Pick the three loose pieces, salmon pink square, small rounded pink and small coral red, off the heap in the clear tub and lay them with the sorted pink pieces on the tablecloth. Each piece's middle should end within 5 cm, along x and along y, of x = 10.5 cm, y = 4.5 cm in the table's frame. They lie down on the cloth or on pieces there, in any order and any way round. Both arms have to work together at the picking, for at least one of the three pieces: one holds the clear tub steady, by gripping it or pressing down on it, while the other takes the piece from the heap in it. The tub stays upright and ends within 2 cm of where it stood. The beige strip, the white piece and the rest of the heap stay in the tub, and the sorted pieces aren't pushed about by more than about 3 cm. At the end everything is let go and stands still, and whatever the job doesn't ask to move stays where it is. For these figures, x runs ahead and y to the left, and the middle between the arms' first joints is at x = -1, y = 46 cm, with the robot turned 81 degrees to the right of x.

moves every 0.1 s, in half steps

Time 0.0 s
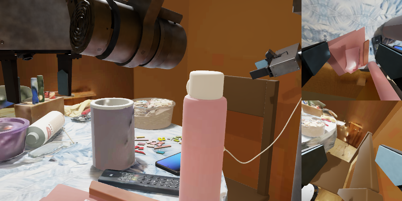C512 R597527513428539558549469582082e703500439 L453523365498600499562502579083e484497336

R485500497496502502500 L500500521
R471500498494504506500 L503498542504498500500
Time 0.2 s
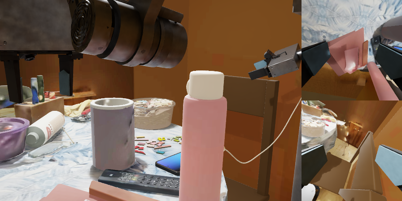C512 R595527513428539558550471582082e701502439 L453524368498600500562501578083e484497338

R445500491489506509500 L505498575509498500494
R424502487483508511500e443544538 L506498602508498498494
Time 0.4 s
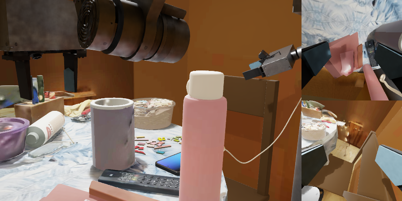C512 R588528511429540558553477582082e696506441 L454524378498600503561499579079e485495342

R407500485483504511495e432548551 L508496614508498498492
R403504485484502509495 L508496619511496499494
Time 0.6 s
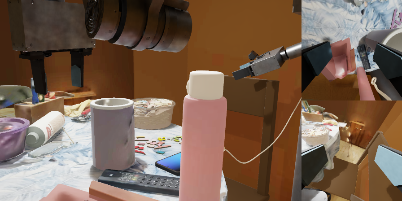C512 R578528509428542556555484582080e688511446 L455524391499600507560495580074e486492349

R398500485483500507500 L509496620511496499493
R399502483484496504500 L508496619509498500494e496456546
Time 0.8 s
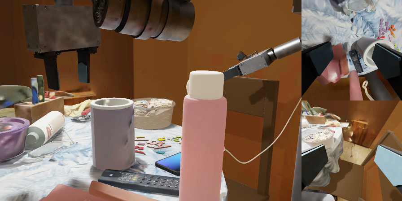C512 R567529507427544553554490583079e677515449 L456523404499599511559492580070e487488355

R399502483487492501500e415526565 L515500618512498500493e494458540
R403508485486490496500e414518577 L516502617512496500494
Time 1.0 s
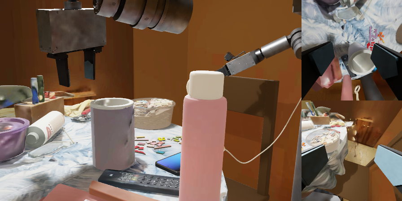C512 R556531505426548547551494586079e667518456 L457524418498599516559488580066e487483359

R399504487490484494494 L526506614512496498492
R401504486491480491494 L535510613515496498494
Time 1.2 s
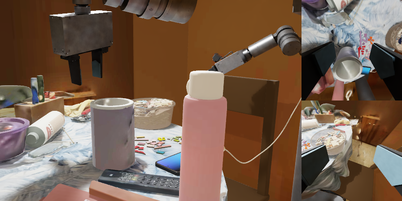C512 R546532503425553540545497589075e658519463 L460525430498598521557483580061e489480365

R400502489492478490500 L542516609518494499493
R399506487493476488500e408474599 L553520604517494498494e514482525
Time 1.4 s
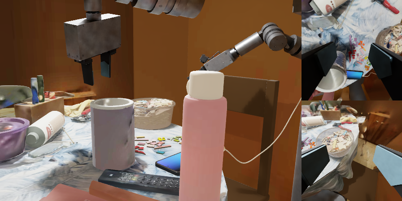C512 R534534500424558530535498593074e647517472 L466526443498596529555477580057e492478368

R401508486493472483500e408458610 L559526598519492497493e511492517
R403506490495470482500 L560532592520492498494
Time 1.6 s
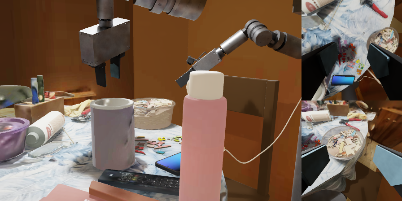C512 R524535498426564520524498597074e637512482 L471529454497593536553470580052e494478370

R410508490495470482495 L565536590520492498493
R416504492496472484495e410426577 L570536589521492497494
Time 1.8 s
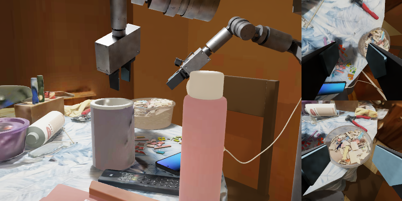C512 R515537495429570509512499599071e627506489 L478533465496590544550463578048e499479373

R438500495496482489500e435434565 L565550581522496499494e517510506
R461498508498488492500 L556566568523498501500
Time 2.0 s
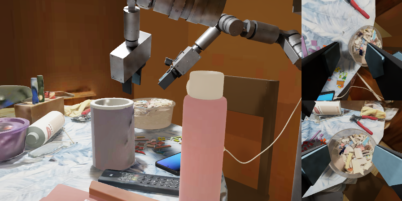C512 R509538495432573504505500600070e620500495 L486538474496584553549455575045e501480373

R480498504499494498500 L539556542516498500500
R495496503 L525544520509500500500
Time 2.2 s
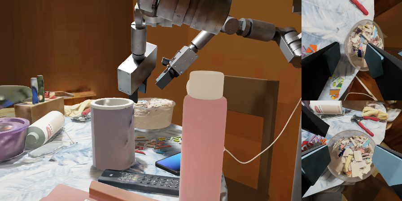C512 R507537495432573503503499600070e619498497 L489544478496582558549451572044e503482373

Re501484522 L508520510507500501500
Re502484524 L499506498
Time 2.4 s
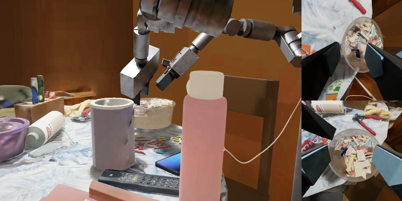C512 R507538494432573502503500600070e619497498 L491546479496580559549450571044e503482373

R501500506
R500498504
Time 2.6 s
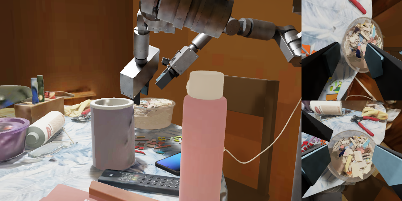C512 R507537495432573503504499600070e619496499 L490546478496580559549450571044e503483373

hold
hold
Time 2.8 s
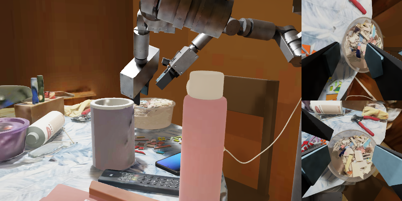C512 R507537495432573503503499600070e619496499 L490546478496580559549450571044e503483373

hold
hold
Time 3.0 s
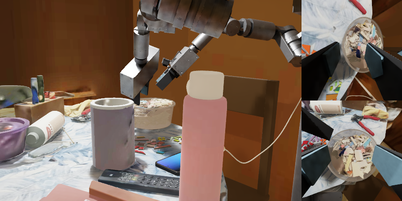C512 R508538495432573503504499600070e619496499 L490546478496580559549450571044e503483373

hold
hold
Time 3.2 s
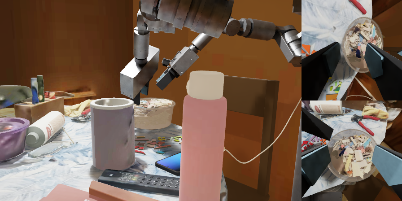C512 R508538495432573503504499600070e619496499 L490546478496580559549450571044e503483373

R488512511499500498488 L499512503503500501500
R477526520500500496488 L497522504505500502500
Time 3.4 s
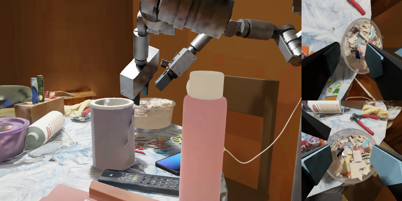C512 R506540497433574503504500600062e617495499 L490547479495579561549449570044e503483372

R471538530502500495478 L499528503508502502500
R464542534500500496482e458458512 L499530503510502501500
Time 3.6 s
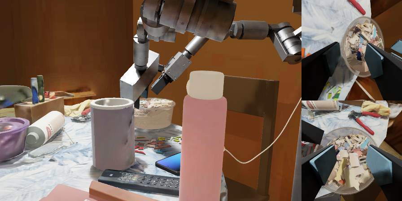C512 R502544500434575502503500600047e614492499 L490550480495577564550446568044e504485371

R468536529500500496481e459454513 L498530501508502502494
R473526529503500496486 L498528501508502502494e495508491
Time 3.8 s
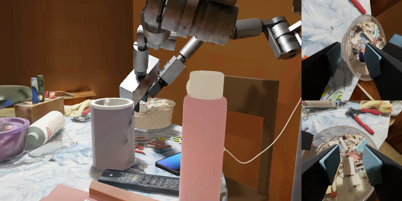C512 R499548504435576503504500600035e610488500 L490553480495574567551444566040e504487370

R485516515501500497494 L500516500504500500465e493502495
R496502500 L496506497498500501466
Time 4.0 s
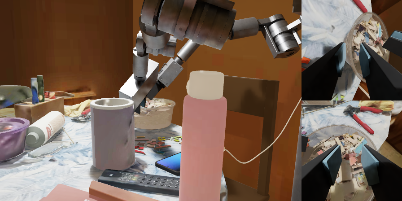C512 R498549504436577503504500600032e608487499 L489555479495574567550444566017e503487369

L500500500500500500482
L500498500501502502495
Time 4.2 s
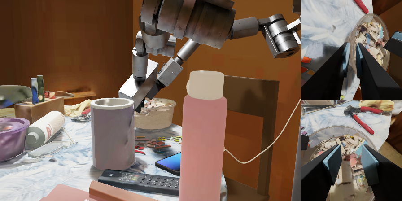C512 R498549504436577502504500600032e608487499 L489555479495574567550444566011e503487370

L500500500500502500495
L500500500500502500495
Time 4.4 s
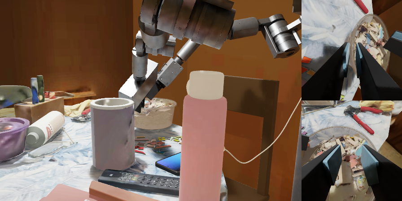C512 R498549504436577502504500600032e608487499 L489555479495574567550444566011e503487369

hold
hold
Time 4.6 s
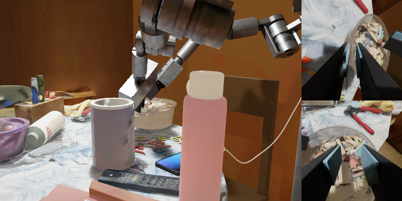C512 R498549504436577502504500600032e608487499 L489555479495574567550444566011e503487369

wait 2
R508510502
R515520503
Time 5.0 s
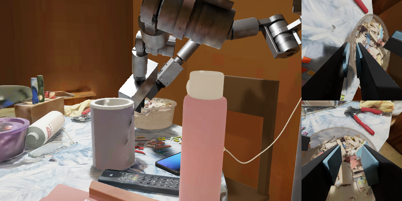C512 R498550504435576502503500600032e608488499 L489555479495574567550444566011e503487369

R512522500
R504520500e499488510
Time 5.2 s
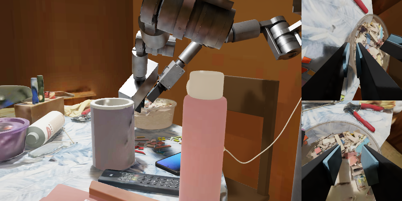C512 R500553504436577502503500600032e609488500 L489555479495574567550444566011e503487369

R500512500e495478516
R502506504
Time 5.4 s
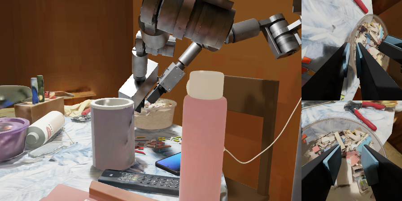C512 R499553504436577502503500600032e609486501 L489555479495574567550444566011e503487369

R499500503500500500481
R500500500500500500481
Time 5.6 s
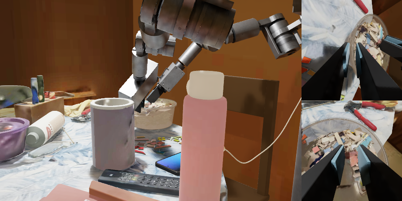C512 R499553504436576502503500600019e608486501 L489555479495574567551444566011e503487369

R500500500500500500492
R500500500500500500495
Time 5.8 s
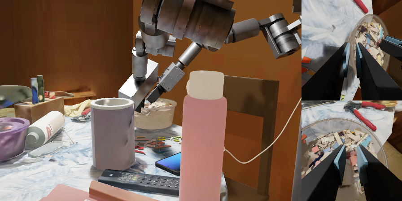C512 R499553504436576502503500600017e608486501 L489555479495574567551444566011e503487369

R500500500500500500495
R500500500500500500495
R500490500500500500505
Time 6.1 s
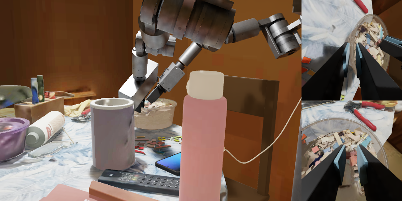C512 R500553504436577502503500600017e609486501 L489555479495574567551444566011e503487369

R500482500
R503470501e502472529
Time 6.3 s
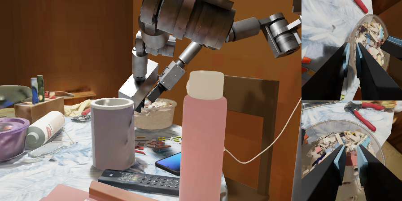C512 R500551504436577502503500600017e609485503 L489555479495574567551444566011e503487369

R504458500e506466536
R508466507
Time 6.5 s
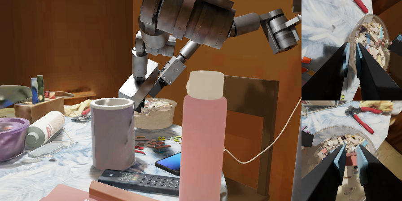C512 R500547504436577502503500600017e610481506 L489555479495574567551444566011e503487369

R506478503
R503488501
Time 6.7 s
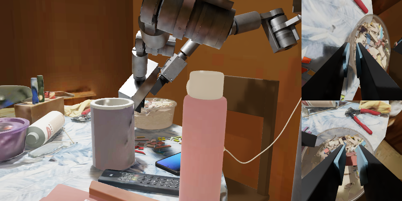C512 R501545504436577502503500600017e610481508 L489555479495574567551444566011e503487369

hold
hold
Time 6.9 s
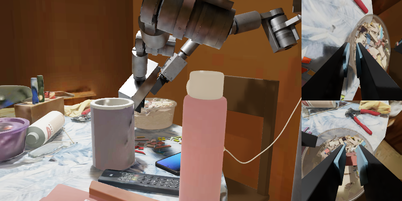C512 R501545504436577502503500600017e611481508 L489555479495574567551444566011e503487369

hold
R512500484
R524500469
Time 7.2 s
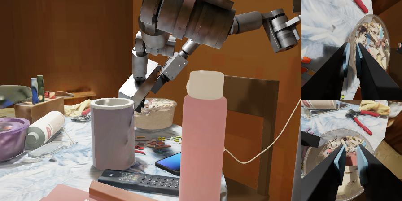C512 R502544502436576502503500600017e612482508 L489555479495574567551444566011e503487369

R541500441
R557498421
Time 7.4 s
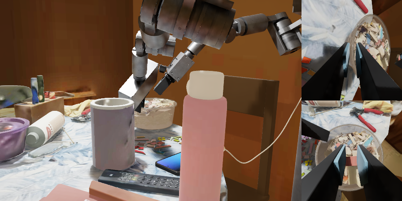C512 R508544495436576503503499600017e616485508 L489555479495574567551444566011e503487369

R550504404
R539512392
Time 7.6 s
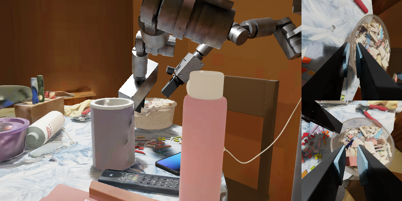C512 R513544485436577503504499600017e618490505 L489555479495574567551444566011e503487369

R509524388e489548435
R482534389e469542419
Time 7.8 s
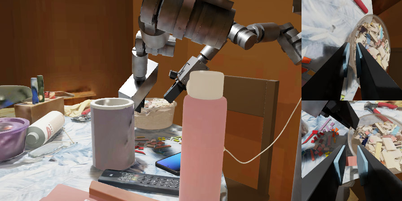C512 R513547473436576503503499600017e616495498 L489555479495574567551444566011e503487369

R465538391
R458540395
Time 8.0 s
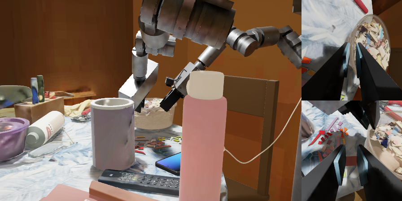C512 R508552462436577503504499600017e611497489 L489555479495574567551444566011e503487369

R456540396
R455540397
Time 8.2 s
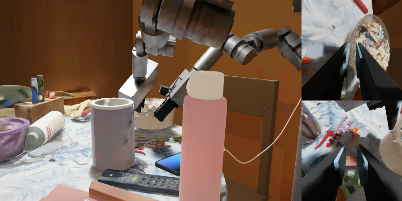C512 R503556451436577503504499600017e607498479 L489555479495574567551444566011e503487369

R467550420
R478560444
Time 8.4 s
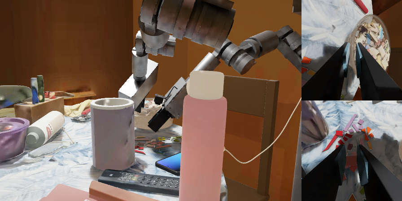C512 R500562443435576502503500600017e603498471 L489555479495574567551444566011e503487369

R488548470
R497532486
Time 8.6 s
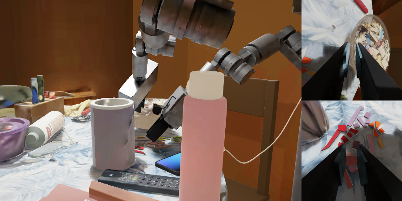C512 R499567441436576502503500600017e602498466 L489555479495574567551444566011e503487369

R500516496
R499504498
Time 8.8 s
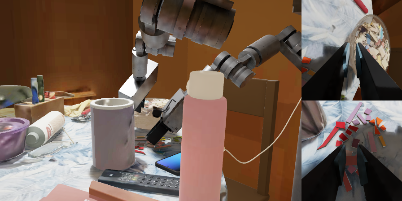C512 R499568441436577503503499600017e602498465 L489555479495574567551444566011e503487369

hold
hold
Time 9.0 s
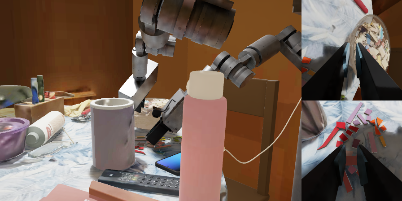C512 R499568441436577503503499600017e602498465 L489555479495574567551444566011e503487369

hold
R502498499500500500514 L500500500500500500514
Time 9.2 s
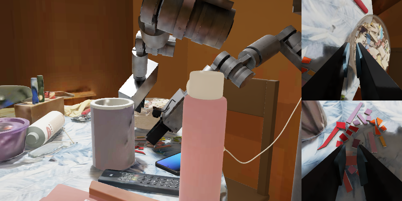C512 R499568440436576502503500600021e602498465 L489555479495574567551444565014e503487369

R500496500500500500511 L500500500500500500514
R499476503 L499488498496498500518
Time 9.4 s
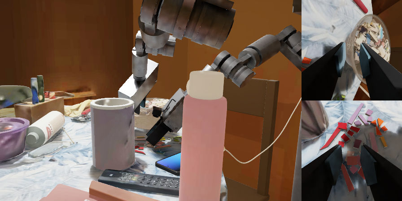C512 R499567440436577502503500600029e602498465 L489554479495575566551445566027e503487370

R501454506 L498476496492498498512
R500428537500502500500 L490454485486496496500
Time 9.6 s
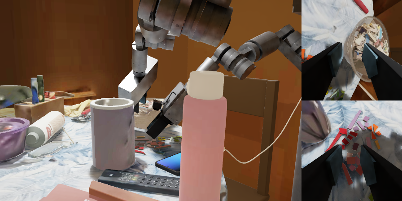C512 R499561442436577502504500600029e602497469 L489551478495578563550448569035e501485370

R499412564e493470582 L479436475482496496500
R498422592501504502494e500466591 L464424460483500498500
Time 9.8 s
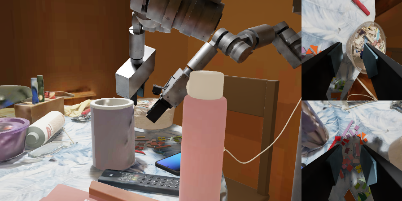C512 R499552450436577503505500600027e602494478 L487544474496582557549452573035e498482370

R498438613501506502494 L451420445482502501500
R501456625500508500500 L447426438483506502500
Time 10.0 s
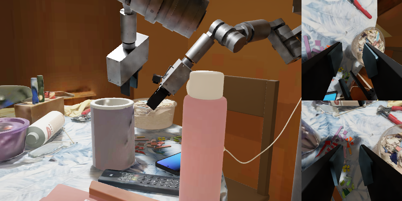C512 R500546462436577504507500600024e603491487 L481536468497586550550458575035e492479368

R499466631501508502500 L448434435484510504500
R501486625503510501500 L461452453489508504500
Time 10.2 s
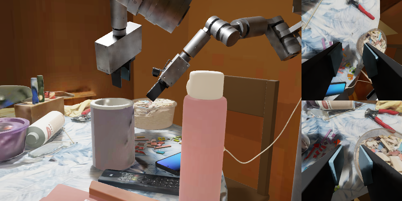C512 R499544476436577507510500599024e605488494 L476529461497589546554463576035e486476366

R502504624502512499500 L472468470493504504500
R501524581500506500500 L487484484
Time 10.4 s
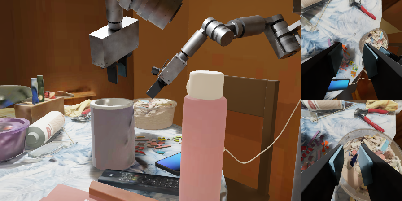C512 R499545488436577509514500599024e607487498 L474527458497590543555465576035e484474365

R503538542e512518493 L495496498
R503524514e507516487
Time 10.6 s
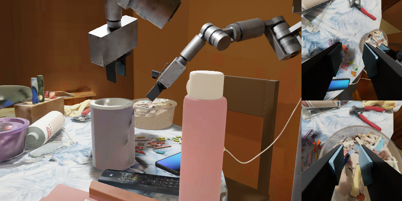C512 R500549491436577509514499599024e608489497 L474526458497590543555465576035e484474365

R501506502
hold
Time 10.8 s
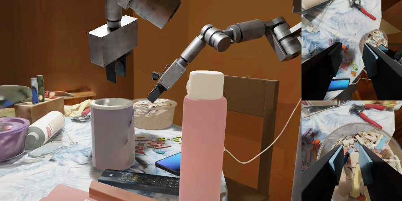C512 R500549491437577509514500599024e608489497 L474526458497590543555465576035e484474365

hold
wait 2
R505512497
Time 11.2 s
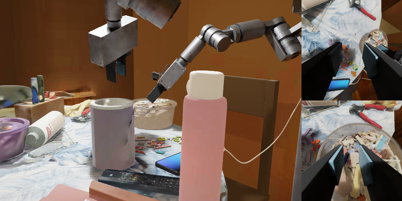C512 R500549491436576509514499599024e608490497 L474526458497590544555465576035e484474365

R511522494
R509522495
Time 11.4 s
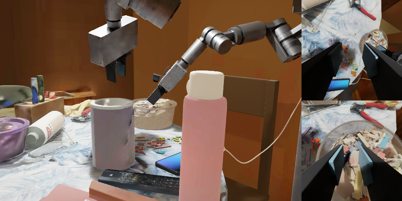C512 R500551490436576509513500599024e609491496 L474526458497590543555465576035e484474365

R502518499
R500510500
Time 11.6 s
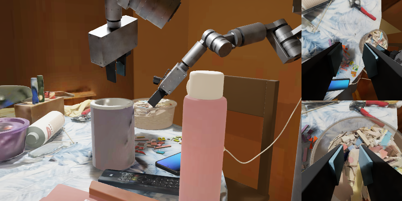C512 R501553491436576509514500599024e609491496 L474526458497590543555465576035e484474365

R502504499
R500502500500500500483
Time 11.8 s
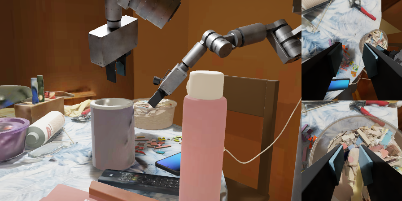C512 R501553491436577509514499599018e609491496 L474526458497590543555465576035e484474365

R500500500500500500483
hold
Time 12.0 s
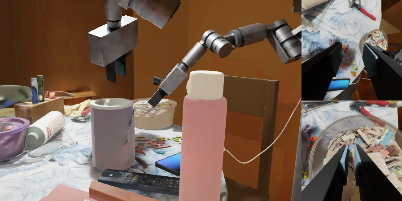C512 R501553491436576509514500599009e609491496 L474526458497590543555465576035e484474365

hold
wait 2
R500492500
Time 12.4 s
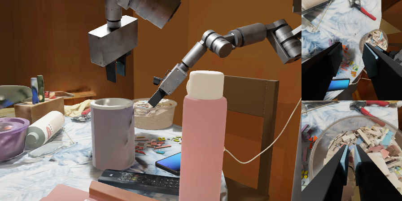C512 R501553490436577509514500599009e609491496 L474526458497590543555465576035e484474365

R500482500
R502468499
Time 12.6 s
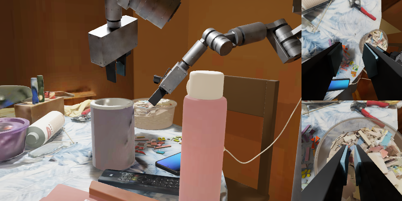C512 R501551490436577509513499599009e609491497 L474526458497590543555465576035e484474365

R504456500
R504466500
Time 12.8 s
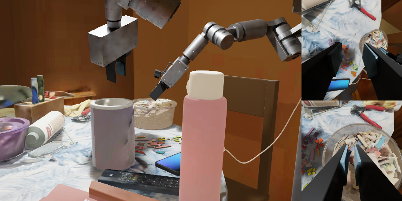C512 R502546490436577509513499599009e610490498 L474526458497590544555465576035e484474365

R504478500
R504490500
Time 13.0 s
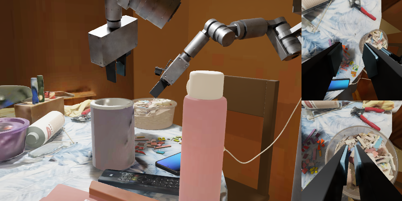C512 R502545490436577509513499599009e610489499 L474526458497590544555465576035e484474365

hold
hold
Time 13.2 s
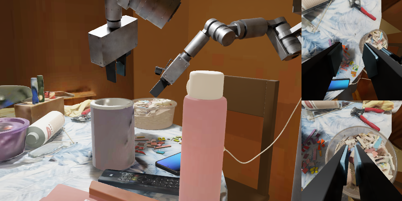C512 R502545490436577509513500599009e610489499 L474526458497590543555465576035e484474365

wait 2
R503498480
R506498460
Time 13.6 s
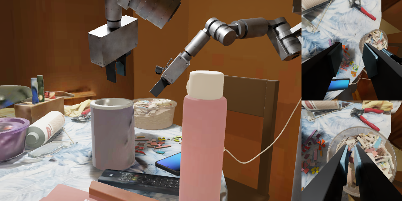C512 R503544488436576510514499599009e610490498 L474526458497590543555465576035e484474365

R511502425
R516504397
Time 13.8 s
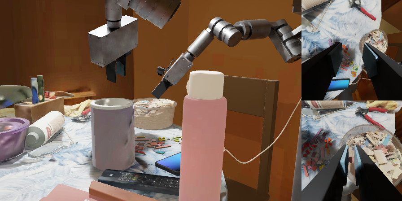C512 R504544479436576510514499599009e610492494 L474526458497590543555465576035e484474365

R517522386
R517538386
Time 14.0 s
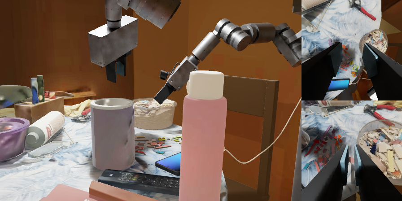C512 R506547467436576510514499599009e609496488 L474526458497590543555465576035e484474365

R517556390
R516568397
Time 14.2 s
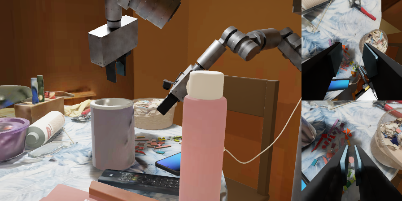C512 R508554456436576510514499599009e609499480 L474526458497590543555465576035e484474365

R516574421
R512576443
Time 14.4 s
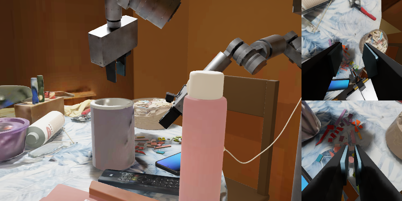C512 R509562448436576509514500599008e610502474 L474526458497590543555465576035e484474365

R507556467
R503534485
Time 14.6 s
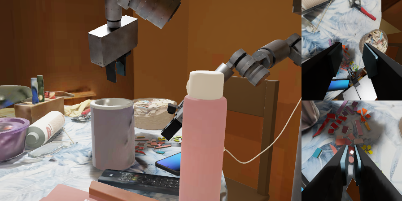C512 R510567445436576509514499599008e610504470 L474526458497590543555465576035e484474365

R502516495
hold
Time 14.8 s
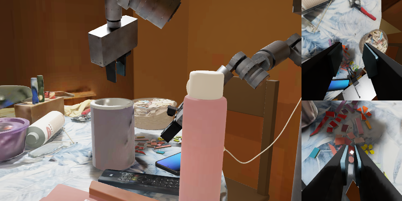C512 R510568445436576509514499599008e610504470 L474526458497590543555465576035e484474365

hold
hold
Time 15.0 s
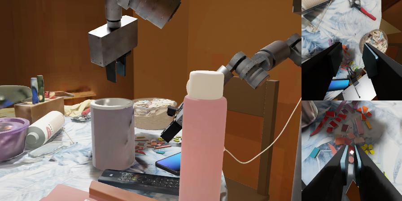C512 R510568445436576509514499599008e610504470 L474526458497590543555465576035e484474365

R499498498500500500515
R499496498500500500515
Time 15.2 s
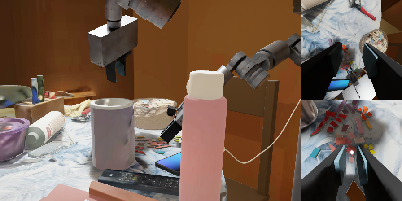C512 R510568445436576509514499599020e610504470 L474526458497590543555465576035e484474365

R499476503500500500506
R497458506
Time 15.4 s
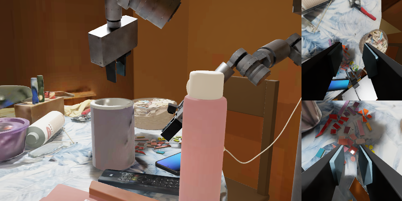C512 R510565444436577509514500599023e610503471 L474526458497590543555465576035e484474365

R487432530500506500500
R482414554500510500500
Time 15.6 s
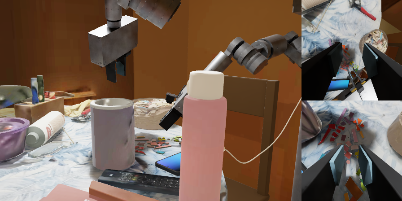C512 R508557449437577511517500599023e608501474 L474526458497590543555465576035e484474365

R470422578501516502500
R463436598501522502500e469460542
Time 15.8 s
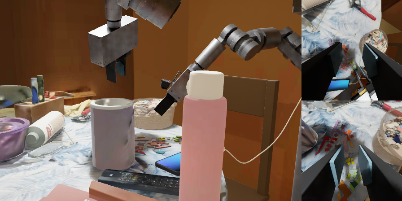C512 R505549458438577515524500597023e605497478 L474526458497590543555465576035e484474365

R460452606500530500500e465458531
R462462613500536500500
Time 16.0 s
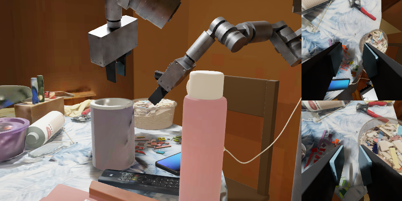C512 R501545471440577524536499593023e601493480 L474526458497590543555465576035e484474365

R461482608501542502500
R462502605501546502500
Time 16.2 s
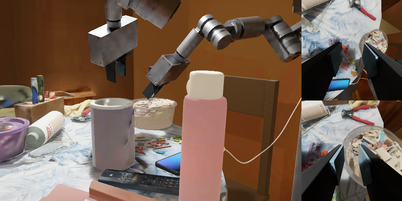C512 R497544483445576534552499586023e597489479 L474526458497590544555465576035e484474365

R477522565500528500500
R489534529500510500500
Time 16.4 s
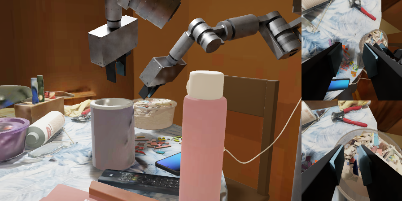C512 R494547489448576538559500581023e594487476 L474526458497590544555465576035e484474365

R496522509
hold
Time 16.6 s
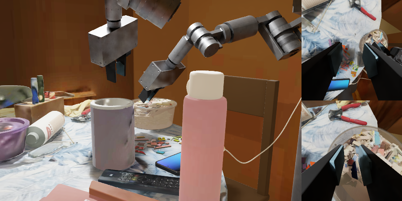C512 R494549490448576539559499581023e594487474 L474526458497590544555465576035e484474365

hold
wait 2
R504510495
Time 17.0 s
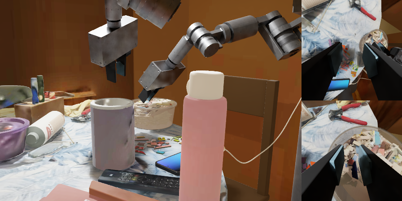C512 R494549490448576539559500581023e594487474 L474526458497590544555465576035e484474365

R507520492
R504522495
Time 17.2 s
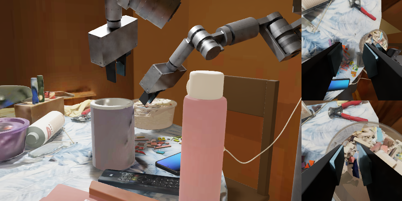C512 R495551489448576539559500581023e594488473 L474526458497590544555465576035e484474365

R502520499
R502510499
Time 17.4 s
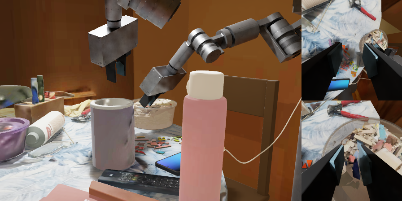C512 R495553489448576539559500581023e594488473 L474526458497590544555465576035e484474365

R500502500e496490514
R500502500500500500484e496490514
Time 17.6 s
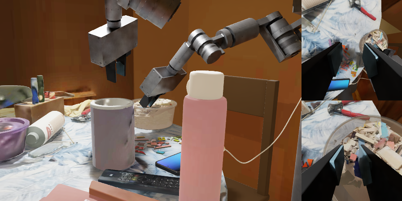C512 R495553488448576538559500581017e594487474 L474526458497590544555465576035e484474365

R500500504502498499484
hold
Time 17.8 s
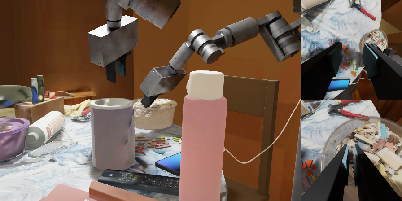C512 R495553488448576538559500581006e594487474 L474526458497590544555465576035e484474365

hold
hold
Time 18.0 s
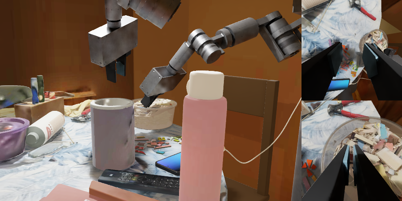C512 R495553489448576538559500581005e594487474 L474526458497590544555465576035e484474365

hold
R500490500
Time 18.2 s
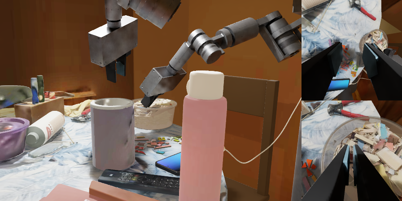C512 R495553488448577538559500581005e594487474 L474526458497590544555465576035e484474365

R500482500
R502470499
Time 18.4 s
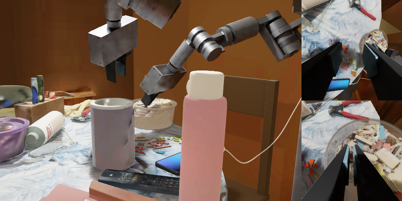C512 R495551488448577538559500581005e594486476 L474526458497590544555465576035e484474365

R505458497
R504466495
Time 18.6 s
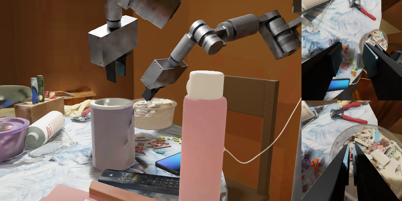C512 R496546487448577538559500581005e594486478 L474526458497590544555465576035e484474365

R503478496
R502490499
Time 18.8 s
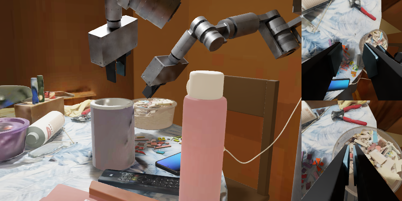C512 R496545487448577538559500581005e594485479 L474526458497590544555465576035e484474365

Re499492510
hold
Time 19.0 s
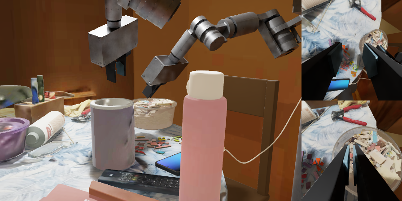C512 R496544487448577538559499581005e594485479 L474526458497590544555465576035e484474365

hold
hold
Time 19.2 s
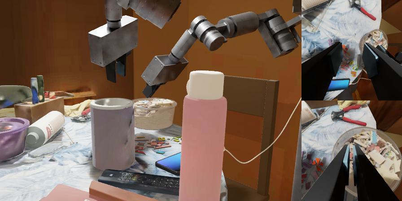C512 R496544487448577538559499581005e594485480 L474526458497590544555465576035e484474365

hold
R495510503500500500519
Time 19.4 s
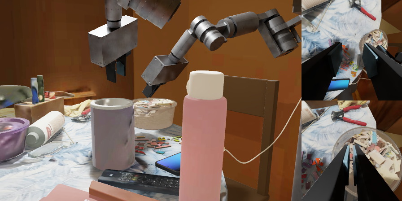C512 R496545488448577538559499581011e594485479 L474526458497590544555465576035e484474365

R489522506500500500519
R489524509500500500507
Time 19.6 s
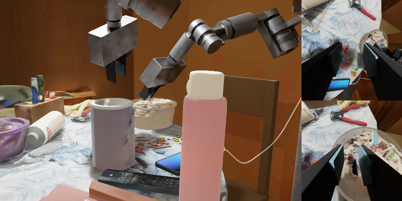C512 R495547489448576538559500581023e593484478 L474526458497590544555465576035e484474365

R487522509
R494514506
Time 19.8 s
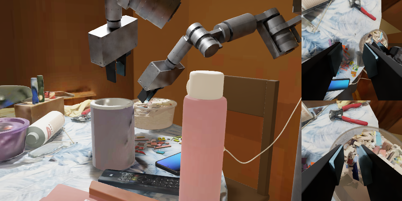C512 R493549490448576538559500581023e593484476 L474526458497590544555465576035e484474365

hold
hold
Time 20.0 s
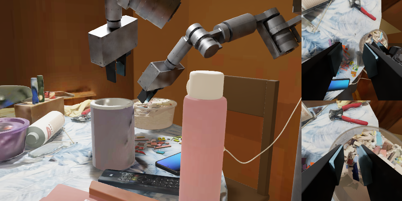C512 R493549490448576538559500581023e592484476 L474526458497590544555465576035e484474365

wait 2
R503510496
R504520491
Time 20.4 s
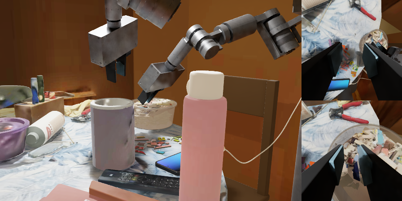C512 R494551489448576538559499581023e593485475 L474526458497590544555465576035e484474365

R503524494
R501524497
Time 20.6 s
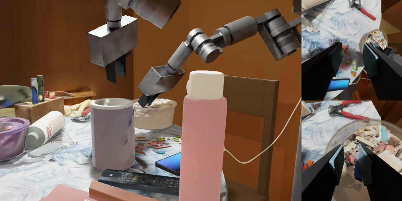C512 R494553489448576538559499581023e593485474 L474526458497590544555465576035e484474365

R502514499
R503504501
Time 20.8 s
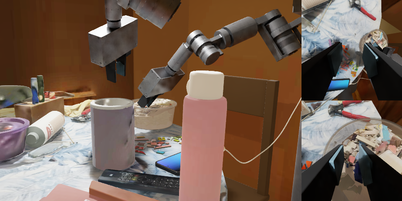C512 R494554489448576539558499581023e593486473 L474526458497590544555465576035e484474365

R500502500500502500484
R500502500500502500484e496492505
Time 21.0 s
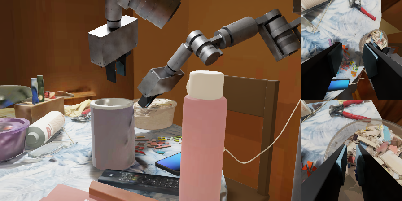C512 R493553488447576539559500581012e592485473 L474526458497590544555465576035e484474365

R501502497500500500494e498494508
hold
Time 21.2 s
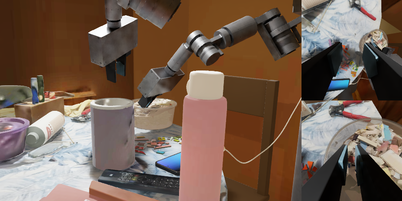C512 R493554488447576539559500581011e592485473 L474526458497590544555465576035e484474365

hold
hold
R503490501
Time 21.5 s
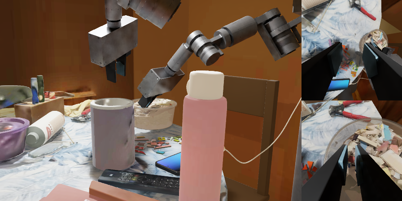C512 R493553488448576539559500581011e592485474 L474526458497590544555465576035e484474365

R503480501
R503468501
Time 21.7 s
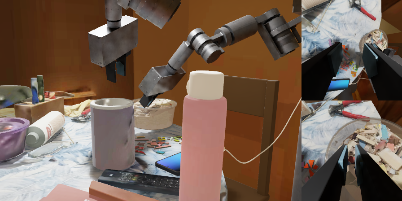C512 R494552488448576539559499581011e592484476 L474526458497590544555465576035e484474365

R504456498
R504466498
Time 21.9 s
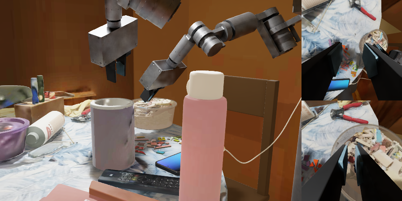C512 R495547487448576539559499581011e592483478 L474526458497590544555465576035e484474365

R504478498
R504490498
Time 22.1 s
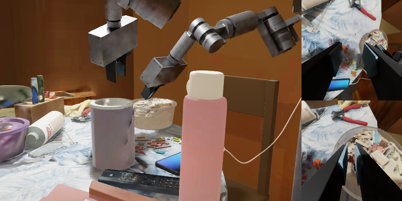C512 R495545487448576538559499581011e593483479 L474526458497590544555465576035e484474365

hold
hold
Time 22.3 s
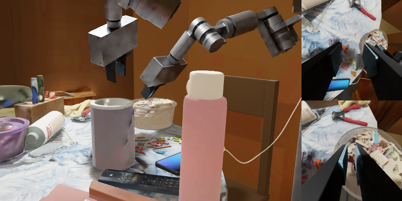C512 R495545487448576538559499581011e593483479 L474526458497590544555465576035e484474365

hold
R504498482500490500490
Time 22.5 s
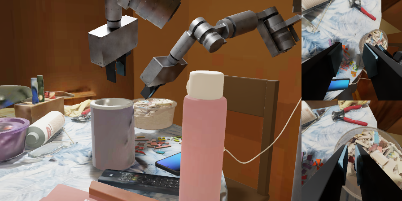C512 R495545486447576538558499582011e593483480 L474526458497590544555465576035e484474365

R507498464500482500490
R513502433500468500504
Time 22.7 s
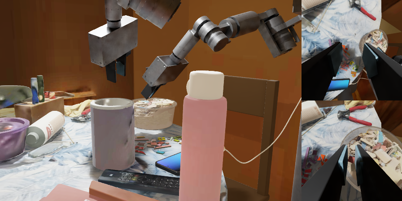C512 R496544481444576533550499587011e595484482 L474526458497590544555465576035e484474365

R520506407500456500500
R525526400497460499490
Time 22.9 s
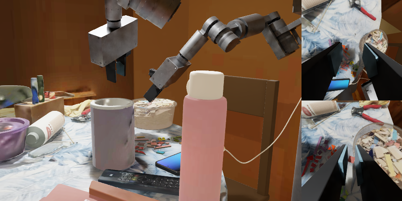C512 R498546470439576523535500594011e598487484 L474526458497590544555465576035e484474365

R524540398499466498490
R524558407500474500504
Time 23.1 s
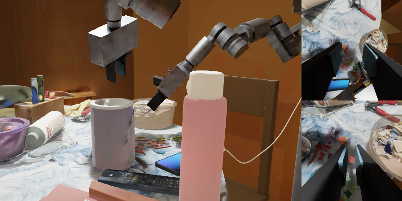C512 R501551460437576515523499597011e600490482 L474526458497590544555465576035e484474365

R521570411500480500500
R516574434499488498490
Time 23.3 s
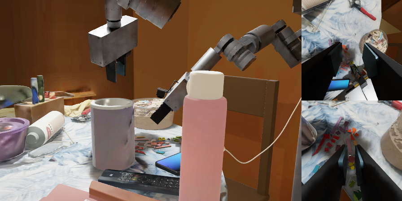C512 R503559451436576511516499599011e601493478 L474526458497590544555465576035e484474365

R512572455499492498490
R509554475500496500504
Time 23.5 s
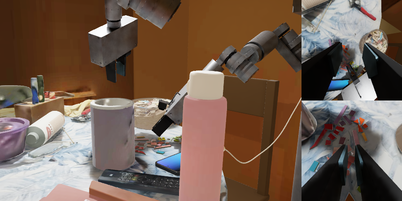C512 R504566447436577509514499599011e602496474 L474526458497590544555465576035e484474365

R504532486
R502516495500500500490
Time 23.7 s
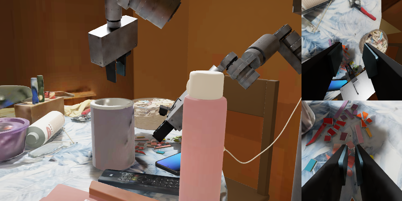C512 R504569446436576510514499599011e602497472 L474526458497590544555465576035e484474365

R501504497
R500500500500500500504
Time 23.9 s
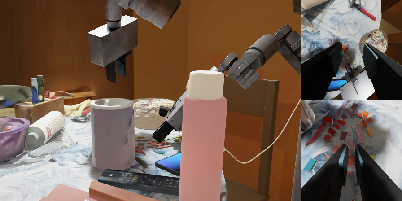C512 R504569446436576510514499599011e602497472 L474526458497590544555465576035e484474365

hold
R500500500500500500490
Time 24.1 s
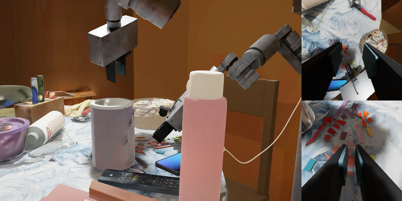C512 R504569446436576510514499599011e602497472 L474526458497590544555465576035e484474365

R502498499500500500514
R500496500500500500512
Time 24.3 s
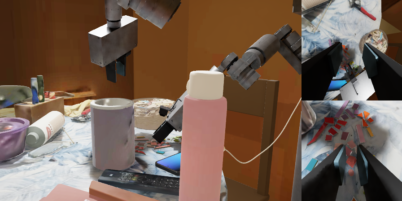C512 R504568445436576509514500599020e602497472 L474526458497590544555465576035e484474365

R502474499500500500507
R506452499
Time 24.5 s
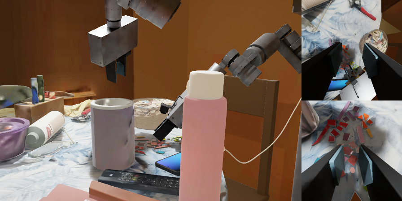C512 R505565445436576509514500599023e602496474 L474526458497590544555465576035e484474365

R529426495500500500524
R553408493500500500524
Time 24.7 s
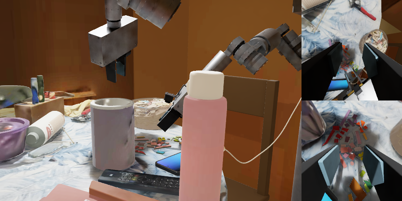C512 R509556444436577510514499599043e603496478 L474526458497590544555465576035e484474365

R549428494500500500522
R536450494500500500513
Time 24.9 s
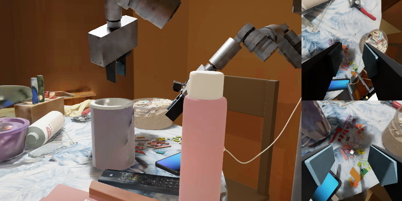C512 R514549444437577510514499599058e605496481 L474526458497590544555465576035e484474365

R517476498
R503494501
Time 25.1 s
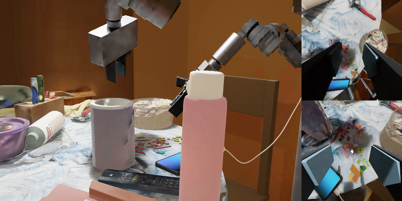C512 R515547443436577510514500599060e605495482 L474526458497590544555465576035e484474365

hold
hold
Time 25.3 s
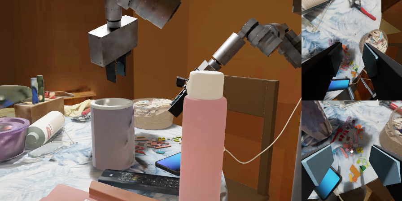C512 R515547444436577510514499599060e605495482 L474526458497590544555465576035e484474365

hold
hold
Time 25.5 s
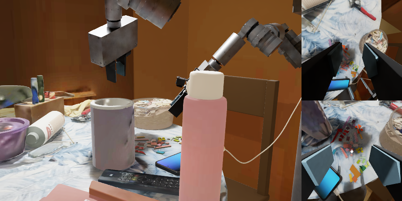C512 R515547444436577510514499599060e605495482 L474526458497590544555465576035e484474365

hold
hold
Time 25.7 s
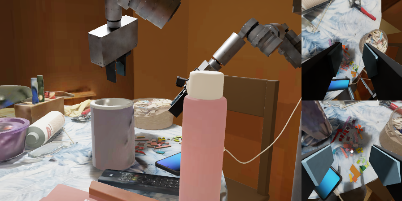C512 R515547444436577510514500599060e605495482 L474526458497590544555465576035e484474365

hold
hold
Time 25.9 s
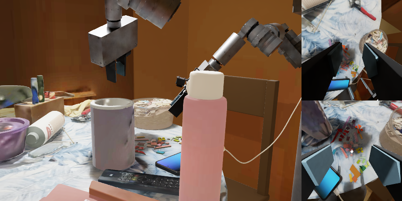C512 R515547444436577510514500599060e605495482 L474526458497590544555465576035e484474365

hold
hold
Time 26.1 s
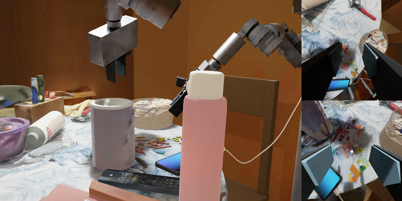C512 R515547444436577510514500599060e605495483 L474526458497590544555465576035e484474365

hold
hold
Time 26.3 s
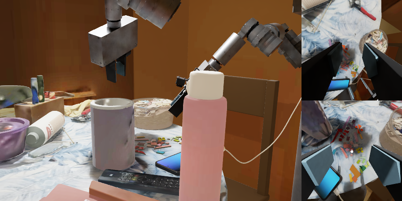C512 R515547444436577510514500599060e605495483 L474526458497590544555465576035e484474365

done
